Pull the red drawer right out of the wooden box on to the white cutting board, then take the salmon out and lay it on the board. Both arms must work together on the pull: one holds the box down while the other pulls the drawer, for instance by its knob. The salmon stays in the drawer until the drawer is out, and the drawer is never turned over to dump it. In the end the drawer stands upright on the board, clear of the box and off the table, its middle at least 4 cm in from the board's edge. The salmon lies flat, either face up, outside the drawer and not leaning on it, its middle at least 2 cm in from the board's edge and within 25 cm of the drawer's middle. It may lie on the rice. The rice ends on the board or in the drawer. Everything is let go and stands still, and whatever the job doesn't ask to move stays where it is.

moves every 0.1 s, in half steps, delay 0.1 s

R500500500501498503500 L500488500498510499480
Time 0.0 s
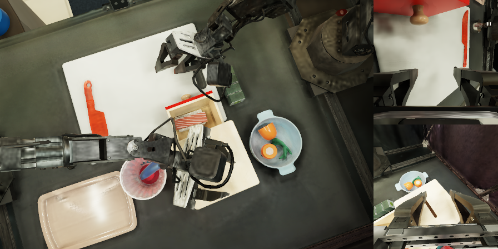C583 R522650243581552475477490403060 L485675304434567468566573518059

R499500502500496504500 L501476498496518500480
R497500501503492510500 L501456492491530501488
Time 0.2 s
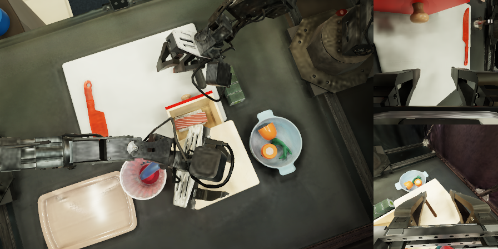C583 R522651244581554476479489403060 L485676305433568470567573515046

R497500501504488512500 L503442486487538501500
R500492504507484516500 L505440481483540500500
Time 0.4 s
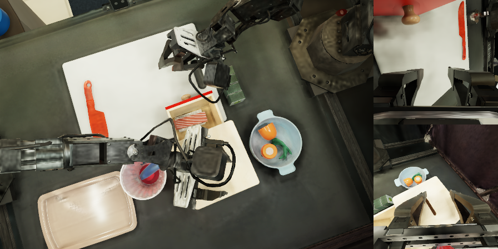C583 R521652244580556477481487403060 L485674306431568474568573509040

R502484505511484517500 L509444482479540498500
R503478508515484517500 L512450479478540496500
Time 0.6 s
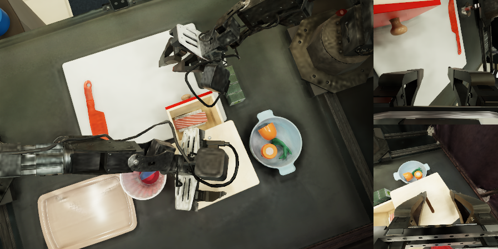C583 R520654244577561481488484402060 L486669305429567480569572497040

R503476510517484517500 L513452477476538495500
R501478509517486517500 L515460472476536491500
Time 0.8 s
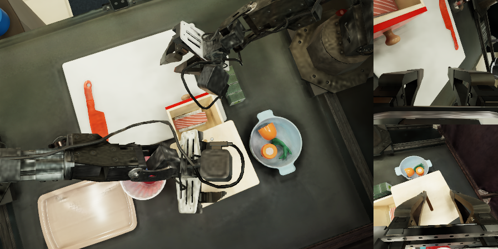C583 R519655244572568488498484401060 L488665304428568486569570481040

R503480510515486517500 L513462471474536490500
R503482510512484518500 L510464468472534489500
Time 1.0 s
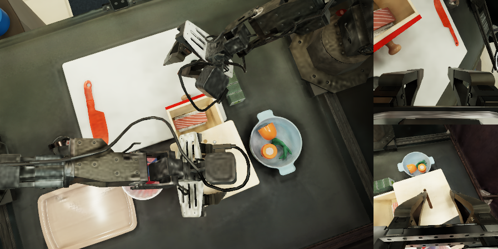C583 R519655244567574494505487401060 L490663302429570490569565468040

R502488511512482520500 L507464466470534488500
R503490510509482521500 L507468466471534487500
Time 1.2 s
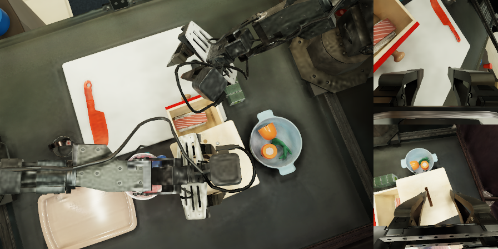C583 R518655245562578499512490401060 L492662300432573492568559455040

R502490507509482521500 L507470464470532484500
R502490505508484518500 L508474462472530485500
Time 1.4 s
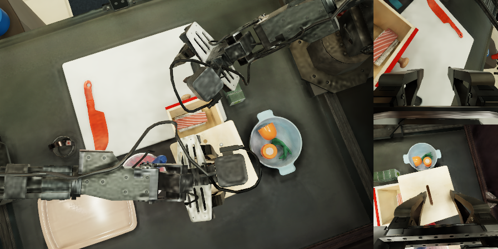C583 R517655245556583505518493402060 L494661298435576494565550443040

R505488504508484514500 L506476462472530485500
R507492505505490508500 L506478462472528483500
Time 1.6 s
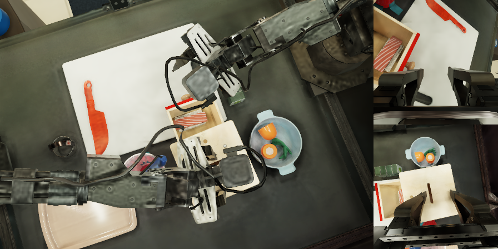C583 R517656246550586509524496403060 L496661296440580494562541433040

R507494505504494501500 L506482462474528479500
R507498505 L504488461475528477500
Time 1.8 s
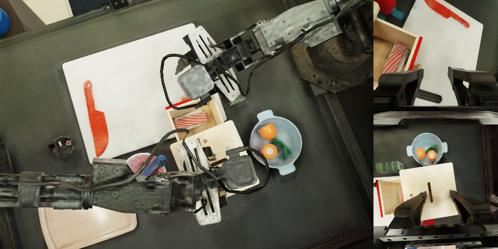C583 R516657246547588511527498404060 L497661294443582493558534427040

R507500503 L504494463476526478500
R507498503 L500492472484516485500
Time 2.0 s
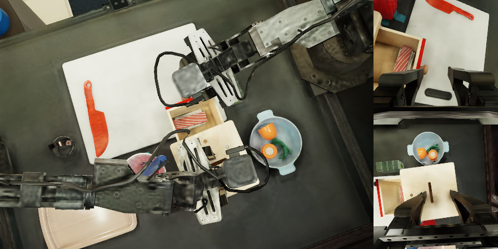C583 R517657246546588512528498404060 L499661291451587492552522417040

R504504501 L498490473487512489500
R504506501 L497492475487512489500
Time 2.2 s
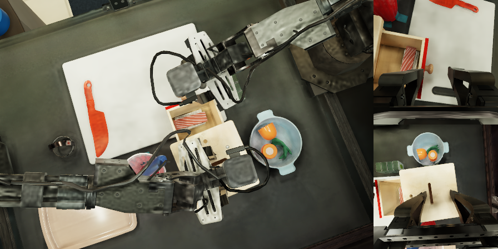C583 R517658246547588512528498404060 L500661289456589491548515414040

R504508501 L498494473485514488500
R502510501 L494492476488510491500
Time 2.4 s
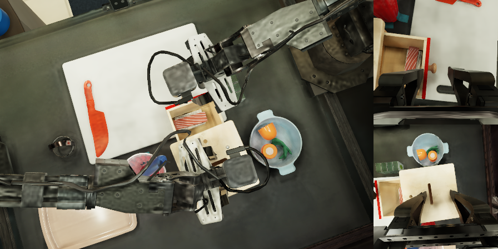C583 R517658246547587512528498404060 L500662288460591490545510411040

R499514502 L494492476488510491500
R497522501 L493492478489512489500
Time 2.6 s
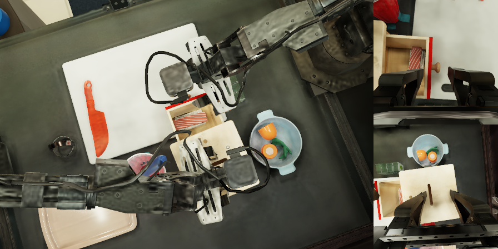C583 R518658246548587512528498404060 L501663287463592488542505409040

R497520501 L491490484491508495500
R497518503 L490488487
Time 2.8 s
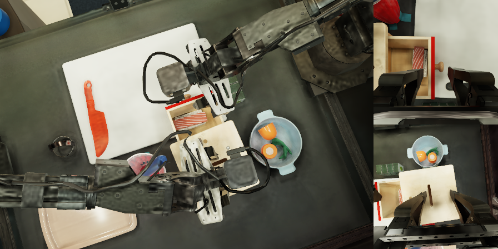C583 R518658246549586513527498404060 L502663285466593487538501408040

R495518502 L488486491
R495518502 L488486493
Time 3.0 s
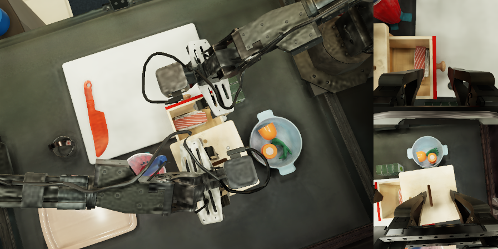C583 R518658246549586513527498404060 L502663285467594486537500407040

R495518502 L488486493
R495518502 L486484492
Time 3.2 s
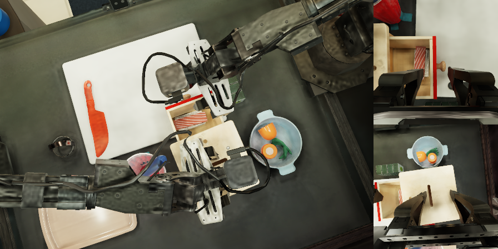C583 R518658246549586513527498404060 L502663285467594486537499407040

R495518502 L490488494
R495518502 L493492495
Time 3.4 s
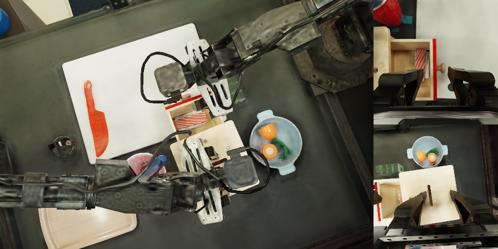C583 R518658246549586513527498404060 L501662284466593486537499407040

R495518502 L497496497
R495518502
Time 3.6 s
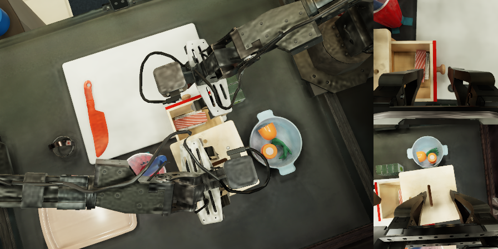C583 R518658246549586513527498404060 L500662284466593486537499407040

R495518502
R495518502
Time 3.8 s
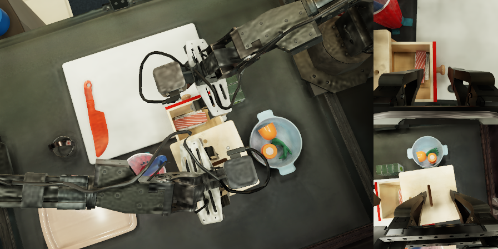C583 R518658246549586513527498404060 L500661284466593486537500407040

R495518502
R495518502
R495518502
R495518502
R495518502 L500520500
R495518502 L500538500
R495518502 L504554501
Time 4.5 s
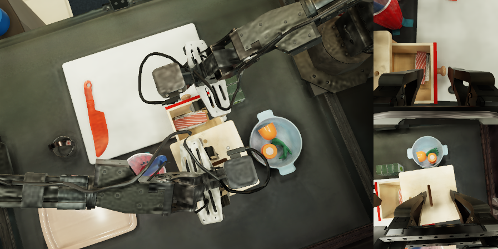C583 R518658246549586513527498404060 L499662284465592485538500407040

R495518502 L509560504
R495518502 L509546504
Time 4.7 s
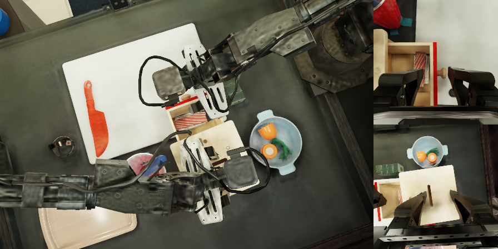C583 R518658246549586513527498404060 L499666283464592485538500407040

R495518502 L509528504
R495518502 L509516504
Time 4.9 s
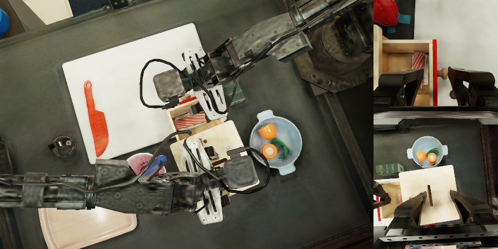C583 R518658246549586513527498404060 L499669283464592485538500407040

R495518502 L511512504
R495518502 L511512504
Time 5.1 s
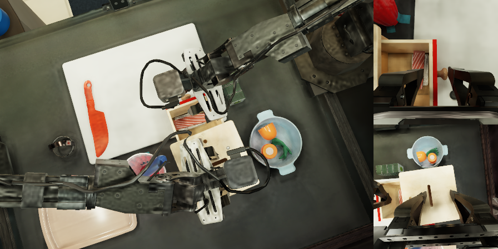C583 R518658246549586513527498404060 L499670283464592485538500407040

R495518502 L511510504
R495518502 L511510504501500496460
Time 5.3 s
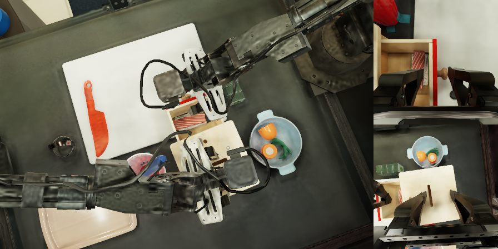C583 R518658246549586513527498404060 L499670283464592485538500407040

R495518502 L507508503501500498460
R495518502 L506506502501500498474
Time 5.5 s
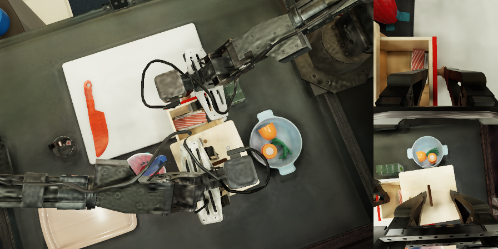C583 R518658246549586513527498404060 L500671283465592485538499407019

R495518502 L503504510503502499488
R495518502 L502504507501502498488
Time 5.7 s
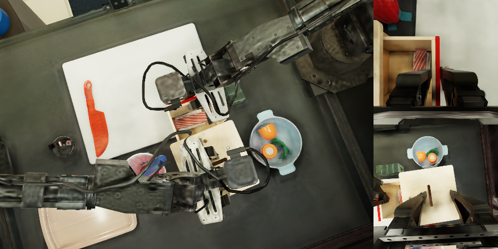C583 R518658246549586513527498404060 L500671283465592485538499408012

R495518502 L502504507501502498488
R495518502 L497498514
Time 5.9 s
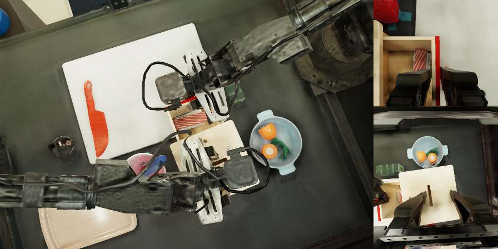C583 R518658246549586513527498404060 L500671283465592485538499407012

R495518502 L495494519
R495518502 L485494539
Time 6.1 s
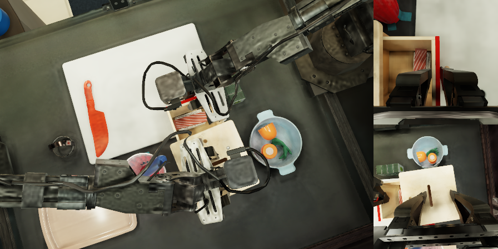C583 R518658246549586513527499404060 L500671283465593485538499407012

R495518502 L478496562
R494520500 L468496578
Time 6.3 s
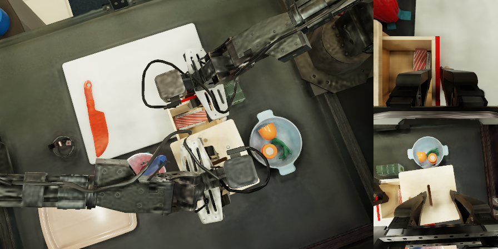C583 R518658246550586513527499404060 L500671285466593484538498408012

R494520500 L467496575
R494518500 L466494564
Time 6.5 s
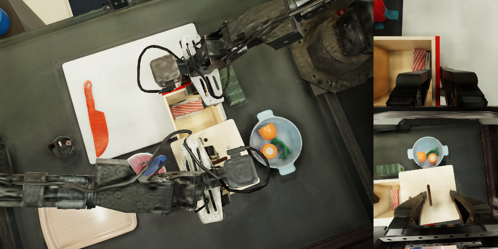C583 R518658246550586513527499404060 L497671292466593485538499407012

R494518500 L466494560
R494518500 L470494549
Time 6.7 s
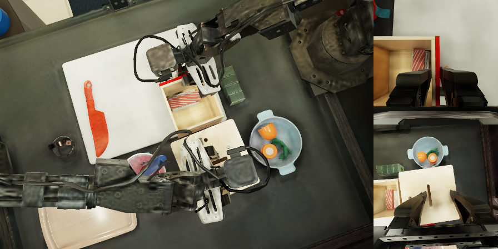C583 R518658246550586513527499404060 L496671298467593486539500408012

R494518500 L474492535
R494518500 L482496519
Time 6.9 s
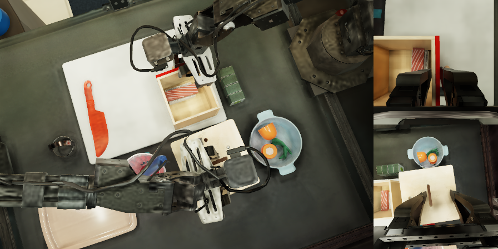C583 R518658246550586513527499404060 L494671302467593486538499407012

R493520497 L486500508
R494508500 L488500504
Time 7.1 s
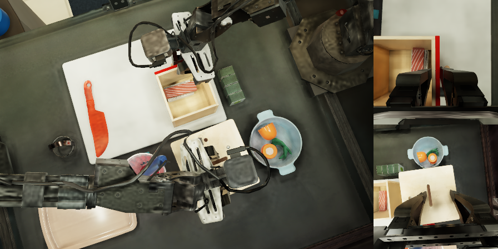C583 R518658246550586513527499404060 L493671303467593485538499407012

R494496498 L489500502
R493470506 L490500503501500503524
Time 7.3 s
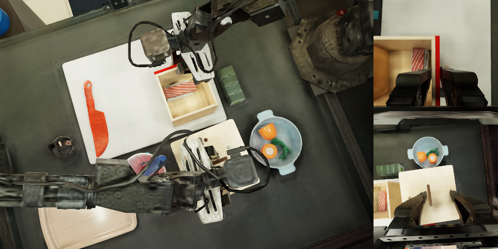C583 R518658246549586513528499404060 L493671303466593485538499407012

R490444513 L490500505501500503524
R486444542503498510482 L490484503499500502519
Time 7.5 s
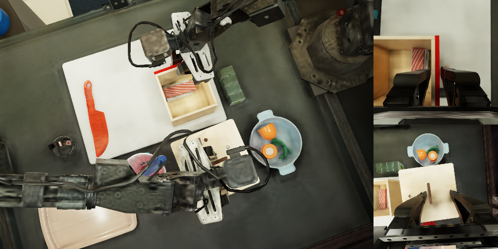C583 R517658246546588512528499404060 L493672303466593486538499407024

R480444567505496515482 L492464499
R488452564505496508490 L491464496
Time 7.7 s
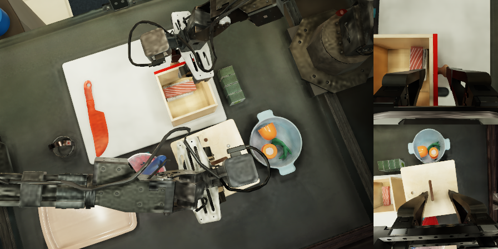C583 R515656248541590513528501404048 L493672304468594486537499407034

R484466569505496508500 L489436500500500506500
R481474572506496511500 L494416504500500506500
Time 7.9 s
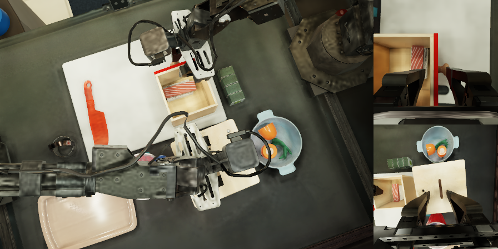C583 R513654254536592515529504404043 L494670304469594486538499407034

R481476570505496510500 L495412507499500508500
R481478576505494510500 L515430521499500508500
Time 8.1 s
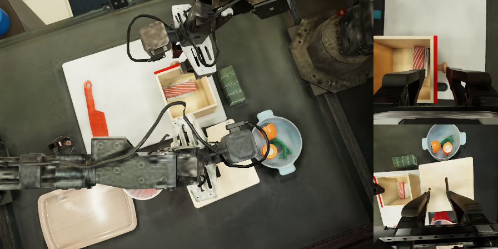C583 R511654257533593516529506404043 L494666304469594486538499407034

R478486579506496511500 L535448537499500508500
R477488577508496514500 L547458544498502506500
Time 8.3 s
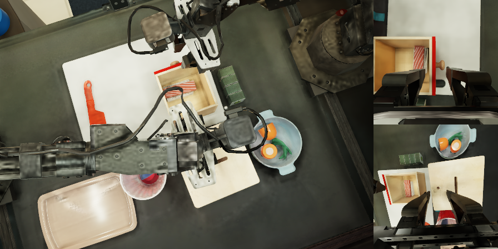C583 R509653263528594517530508405043 L495661306468594486538499408034

R477490577508496514500 L555470547
R478488579508496514500 L557476548
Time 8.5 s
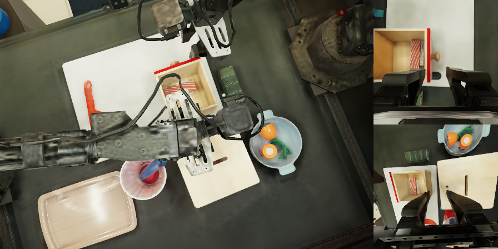C583 R506654269523595519530511405043 L499658310467593486538499407034

R476488579508496514500 L557480548
R476488579508494514500 L558482548
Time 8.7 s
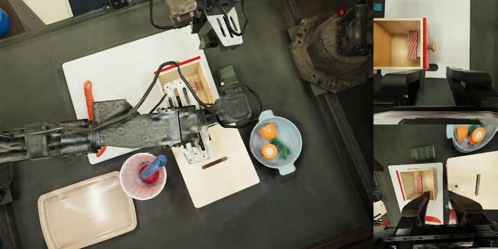C583 R503654276516596521530515406043 L506656316466593486538499407034

R478490573508494514500 L554484543
R482490564508496514500 L546484535
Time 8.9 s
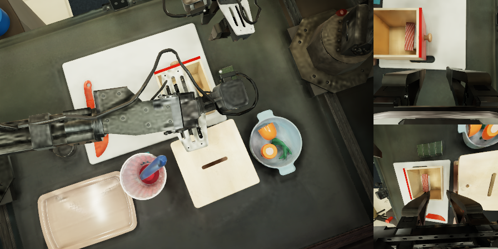C583 R501655281511597523531518407043 L511655321466593486538499407034

R487486551505498508500 L534488524
R492492544505498504500 L524490516
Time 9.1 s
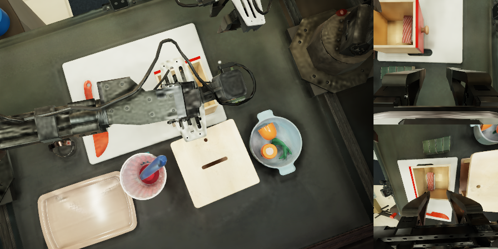C583 R499655286506597524531521407043 L515654324466593486537499407034

R494496538506498502500 L517492511
R494500536 L515494510
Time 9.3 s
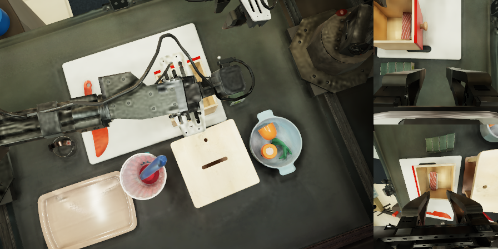C583 R498656288503597525531522407043 L517653326466593486537499407034

R496496533504498500500 L512494507
R495494528 L507494505
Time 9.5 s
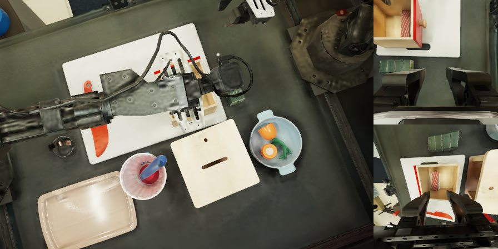C583 R497657290502597525531523408043 L519653327466593486537499407034

R498500523 L502496501
R499502519 L500496496
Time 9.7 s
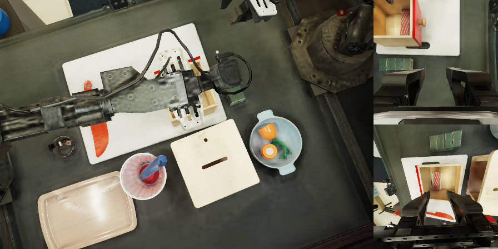C583 R497657291502597526531524408043 L520653327466593486537499407034

R497508518 L498496495
R495510518 L498496495
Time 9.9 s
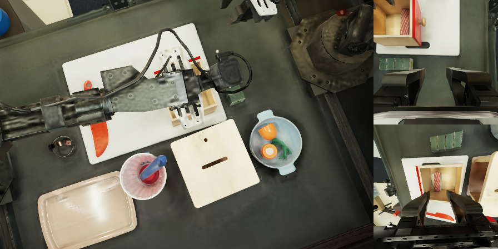C583 R497658292502597526531524408043 L520653328466593486537499407034

R496502516 L497496497
R496498516 L497496497
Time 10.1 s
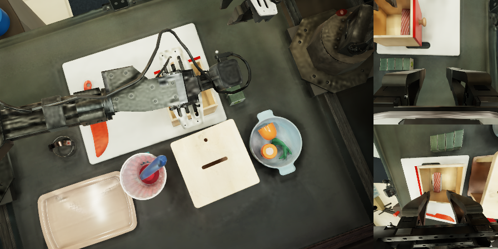C583 R497659292502597526531524408043 L520653327466593485537499407034

R497494514 L498496499
R497494514
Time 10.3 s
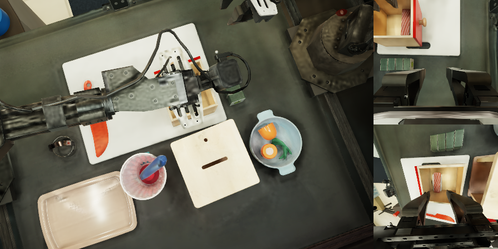C583 R497660292502597526531524408043 L520652327466593485537499407034

R499494514
R497494514
R498496512
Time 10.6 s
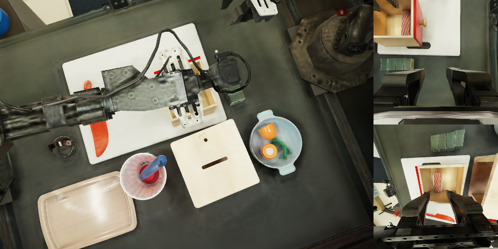C583 R497659293502597526531524408043 L520652327466593485537499407034

R499496508
R499496502
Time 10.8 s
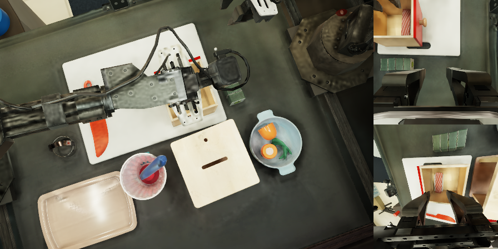C583 R496659294502596526532524408043 L520652327466593485537499407034

R503494499
R503496499
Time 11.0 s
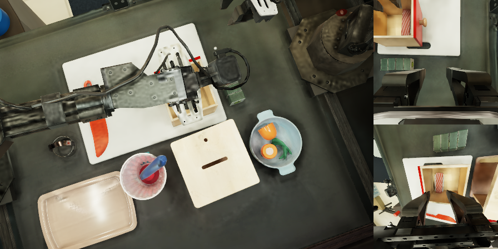C583 R496659294502596527532524408043 L520652327465593485537499407034

R502496501
R502496501
R501496498
hold
R500496500
R502496501
R501496498
R503496499
R501496498
R500496500
R500510500499502502500
R499526502498502506500
R496554505496502511500
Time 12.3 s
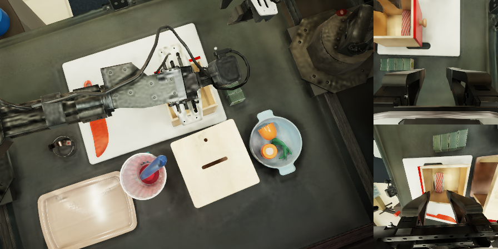C583 R496659294502596527531525408043 L520652327465593485537499407034

R496582505494504515500
R495568507496502511500
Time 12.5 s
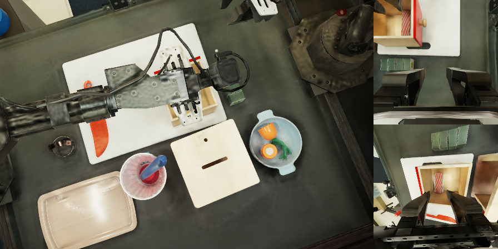C583 R496663294500597526529525407043 L520652327465593485537499407034

R497556507497500507500
R497554507
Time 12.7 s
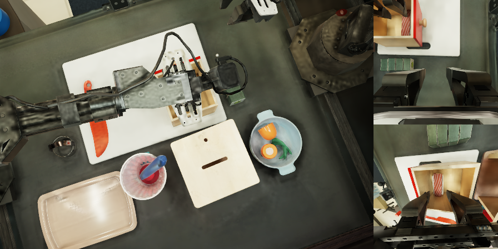C583 R496668294497597525527525407043 L520652327465593485537499407034

R497560507
R495562509
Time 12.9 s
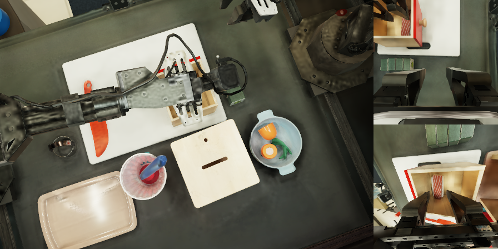C583 R497671295497597525527525407043 L520652327465593485537499407034

R491552507
R490540505
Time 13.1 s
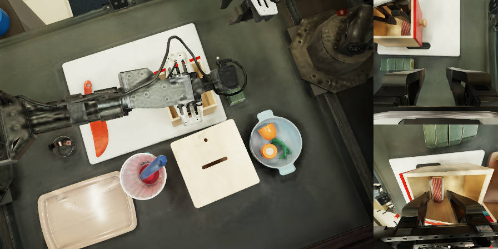C583 R497674295498597525527524407043 L520652327465593485537499407034

R490528503
R491526501
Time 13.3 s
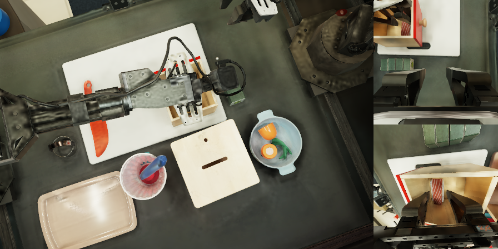C583 R497676296498597525526525407043 L520652327465593485537499407034

R491524501
R491524501
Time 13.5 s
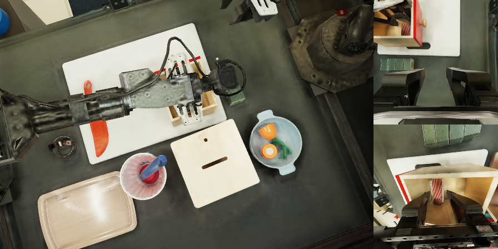C583 R497676296498597525526525407043 L520652327465593485537499407034

R491522501
R491524501
R496516500499498504472
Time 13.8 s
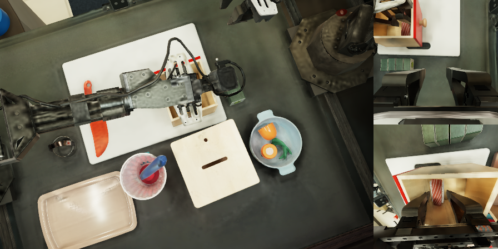C583 R497677296497597525526525407043 L520652327465593485537499407034

R497508501499500502472
R504490500499500502484
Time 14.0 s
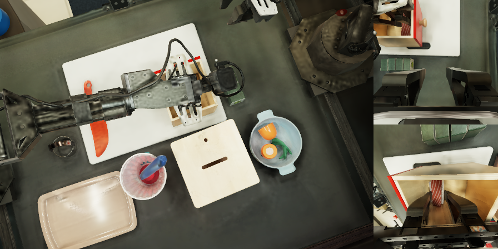C583 R496678296496597524527524407031 L520652327465593485537499407034

R511478500499500502493
R513448499501502496493
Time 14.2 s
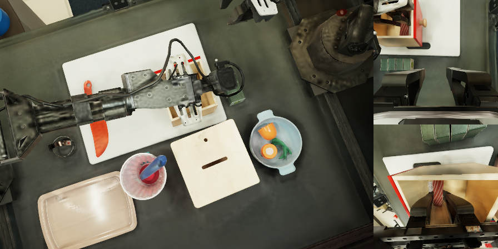C583 R496678296495597524527525407023 L520652327465593485537499407034

R515422495502502490493
R517392489503504486490
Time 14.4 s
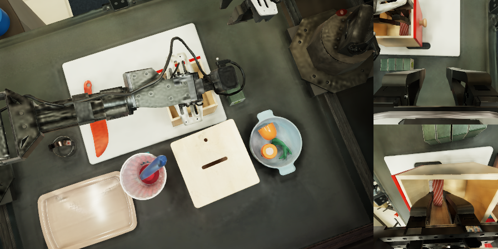C583 R496676296494597524527525407023 L520652327465593485537499407034

R520366486505506482490
R520382486505506482490
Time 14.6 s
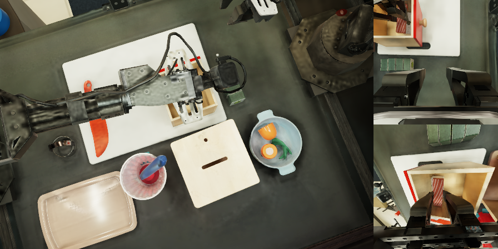C583 R496670296496597524528525407023 L520652327465593485537499407034

R518404486504506484490
R516436487502506490490
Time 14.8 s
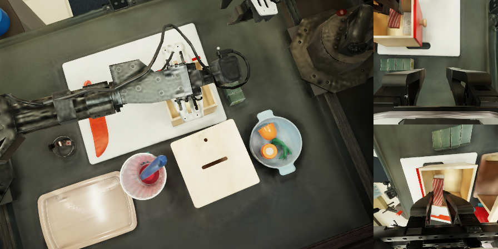C583 R496663296498597525528525407023 L520652327465593485537499407034

R513454488503504493490
R513466488503504493490
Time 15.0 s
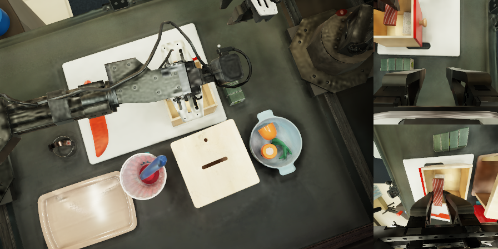C583 R497659295500597525528524407023 L520652327465593485537499407034

R513468490503504493490
R512468492503504493490
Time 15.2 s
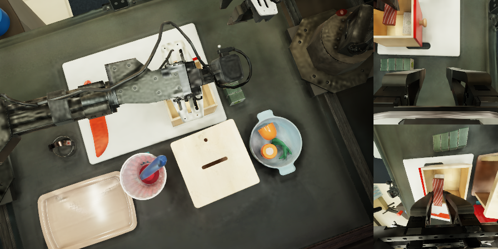C583 R497659295500597526528525407023 L520652327465593485537499407034

R512470492502504494490
R509474493500502494490
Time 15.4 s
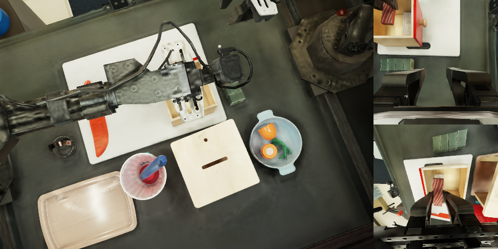C583 R497658295501597526528525407023 L520652327465593485537499407034

R506484496
R503492499
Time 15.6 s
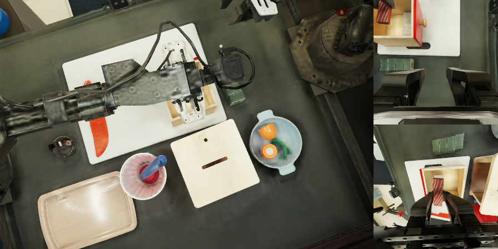C583 R498656294502596526527525407023 L520652327465593485537499407034

hold
hold
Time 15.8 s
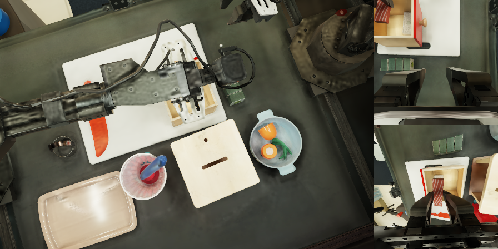C583 R498655294503596526528524407023 L520652327465593485537499407034

hold
R484498507
R467500513497500501490
R441502524
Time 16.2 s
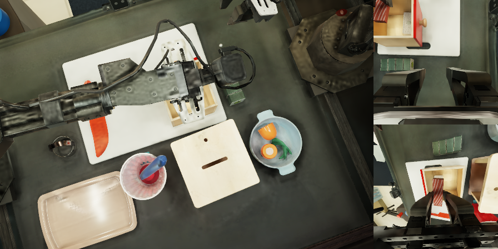C583 R498654294504596526527524407023 L520652327465593485537499407034

R422508536494498504490
R412508543492496503490
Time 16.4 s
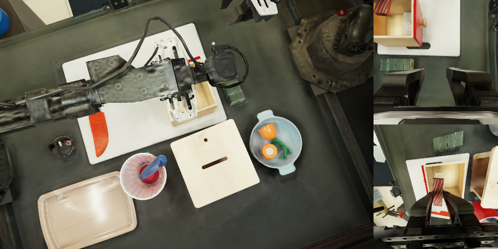C583 R494653295505597525526523406023 L520652327465593485537499407034

R436512531495496502490
R438512527495496502490
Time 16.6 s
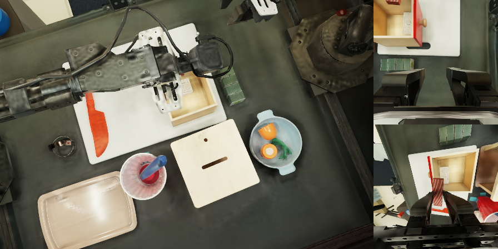C583 R487653299505597524527522406023 L520652327465593485537499407034

R428514526492498503490
R415514531492498505490
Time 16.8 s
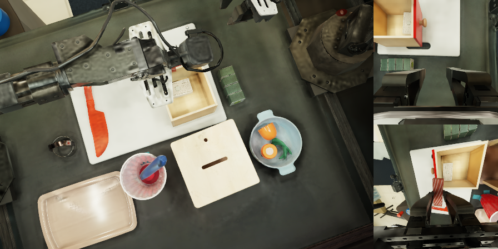C583 R484653300505597523527521406023 L520652327465593485537499407034

R430514531494496504490
R436534527494496504490
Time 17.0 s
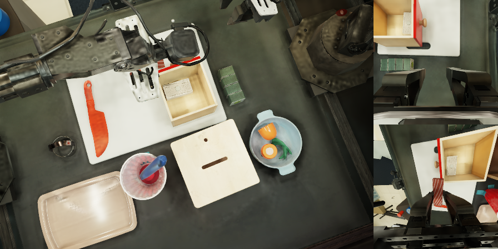C583 R477652303505598521526519405023 L520652327465593485537499407034

R436550522492498505490
R430558524492498505490
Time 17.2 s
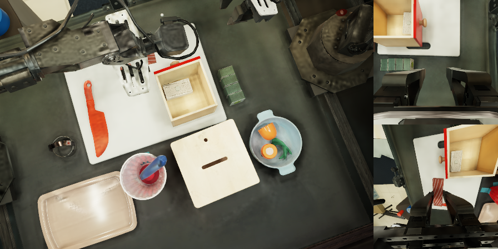C583 R472654305505598520526518405023 L520652327465593485537499407034

R444574521493496506490
R467590513494496504490
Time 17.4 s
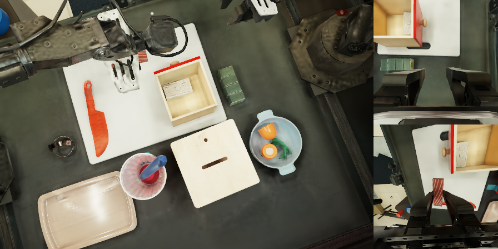C583 R469656307504598519526517405023 L520652327465593485537499407034

R482600502496498505490
R486612499495498507490
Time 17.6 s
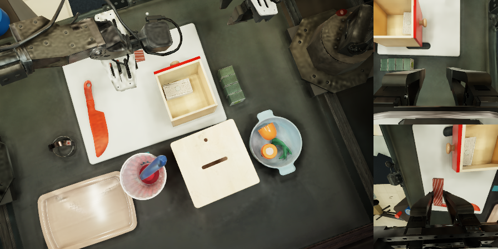C583 R466662309506598519527517405023 L520652327465593485537499407034

R483616500495496507490
R484590498495496507490
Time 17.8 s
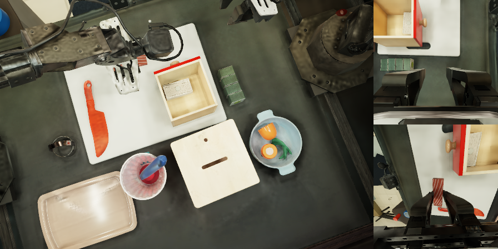C583 R467667309506598519526517405023 L520652327465593485537499407034

R482578497495496507490
R480578496495496509490
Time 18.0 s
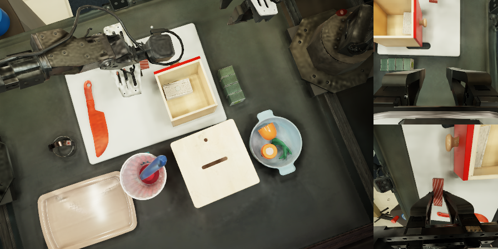C583 R467674309506598519526517405023 L520652327465593485537499407034

R480570496495496509490
R480554496495496509490
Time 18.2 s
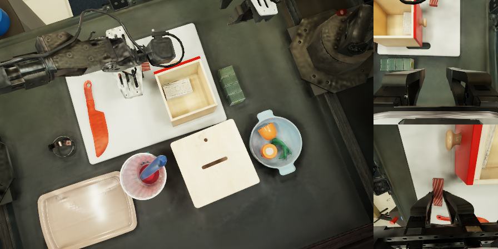C583 R467678309506598519526517405023 L520652327465593485537499407034

R477540498495496507490
R477536498495496507490
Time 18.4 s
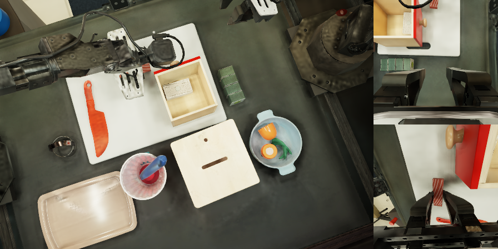C583 R467680309506598519526517405023 L520652327465593485537499407034

R480534496495496507490
R478532496495496509490
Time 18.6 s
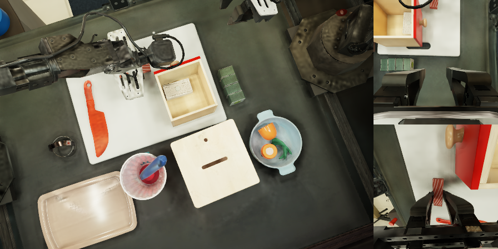C583 R467680309507598519526517405023 L520652327465593485537499407034

R480530496495496509518
R482522497497496507518
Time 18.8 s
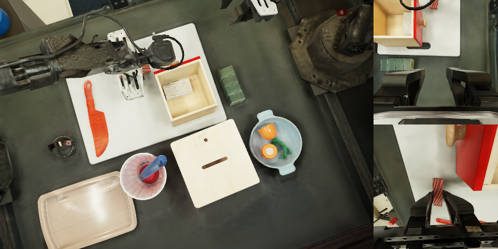C583 R467682309505598518526516405025 L520652327465593485537499407034

R489500500499498504513
R494478500
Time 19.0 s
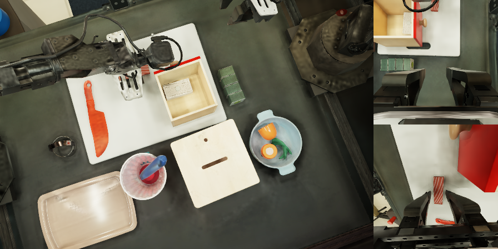C583 R465683309503598517527516405039 L520652327465593485537499407034

R494442498
R496402500
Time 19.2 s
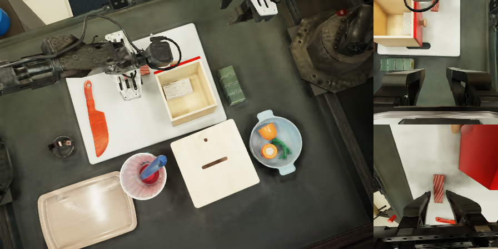C583 R464682308501599516527516405040 L520652327465593485537499407034

R492378499
R486372499502502494500
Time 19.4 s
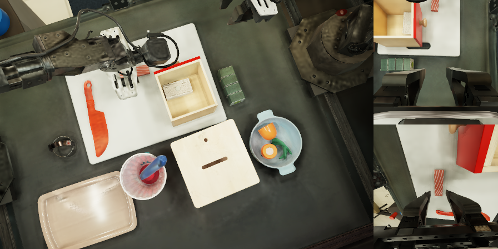C583 R462675308500599516527515405040 L520652327465593485537499407034

R487398499
R491420501
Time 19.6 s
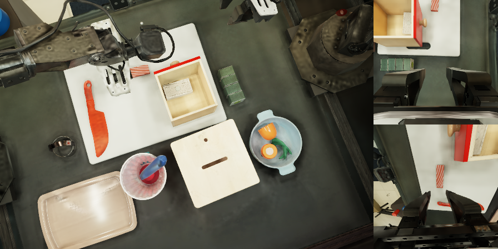C583 R460666307500599516527515405040 L520652327465593485537499407034

R499452502
R506468502
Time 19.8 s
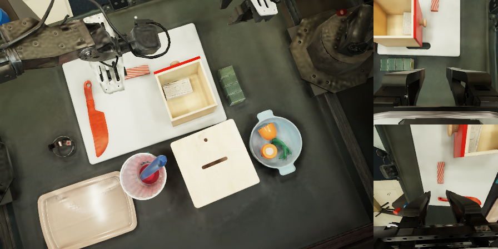C583 R459662307501599516527515405040 L520652327465593485537499407034

R507478503
R509480504
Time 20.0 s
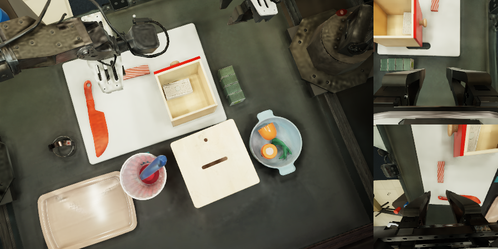C583 R459661307500599516527515405040 L520652327465593485537499407034

R509480504
R509480504
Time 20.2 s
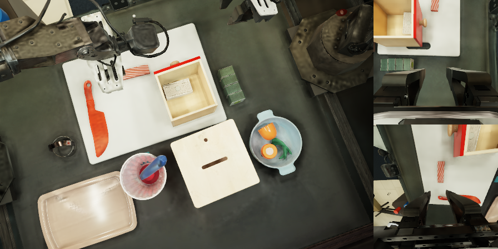C583 R459660307501599516527515405040 L520652327465593485537499407034

R507484503
R506490502
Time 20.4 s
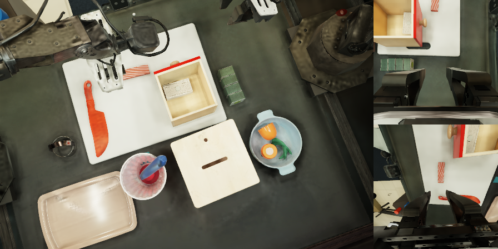C583 R459659307502599517527515405040 L520652327465593485537499407034

hold
hold
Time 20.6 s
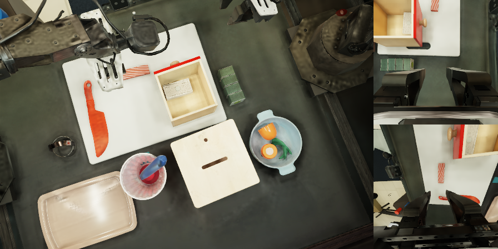C583 R460658307502599517527516405040 L520652327465593485537499407034

hold
hold
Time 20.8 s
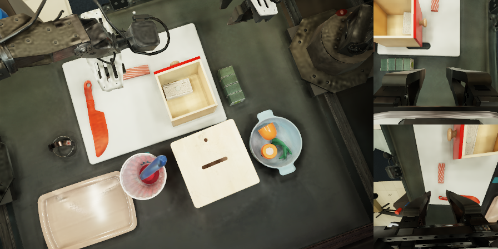C583 R460658307502599517527516405040 L520652327465593485537499407034

hold
hold
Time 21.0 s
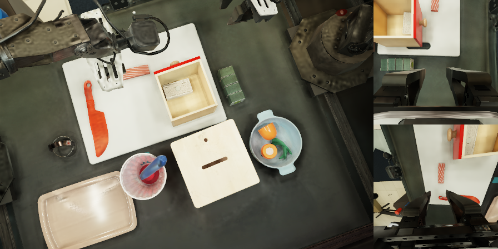C583 R460658307503599517527516405040 L520652327465593485537499407034

hold
hold
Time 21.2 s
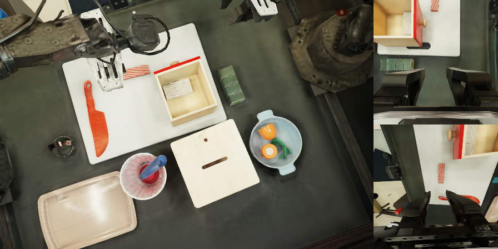C583 R460658307503599517527516405040 L520652327465593485537499407034

hold
hold
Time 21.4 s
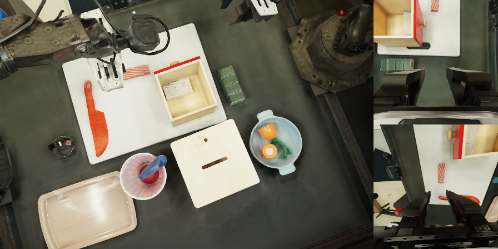C583 R460658307503599517527516405040 L520652327465593485537499407034

hold
hold
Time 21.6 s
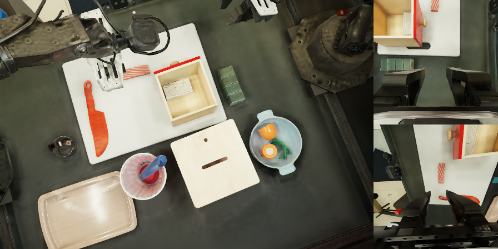C583 R460658307503599517527516405040 L520652327465593485537499407034

hold
hold
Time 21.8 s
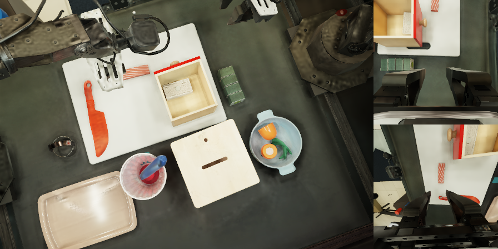C583 R460658307503599517527516405040 L520652327465593485537499407034

done
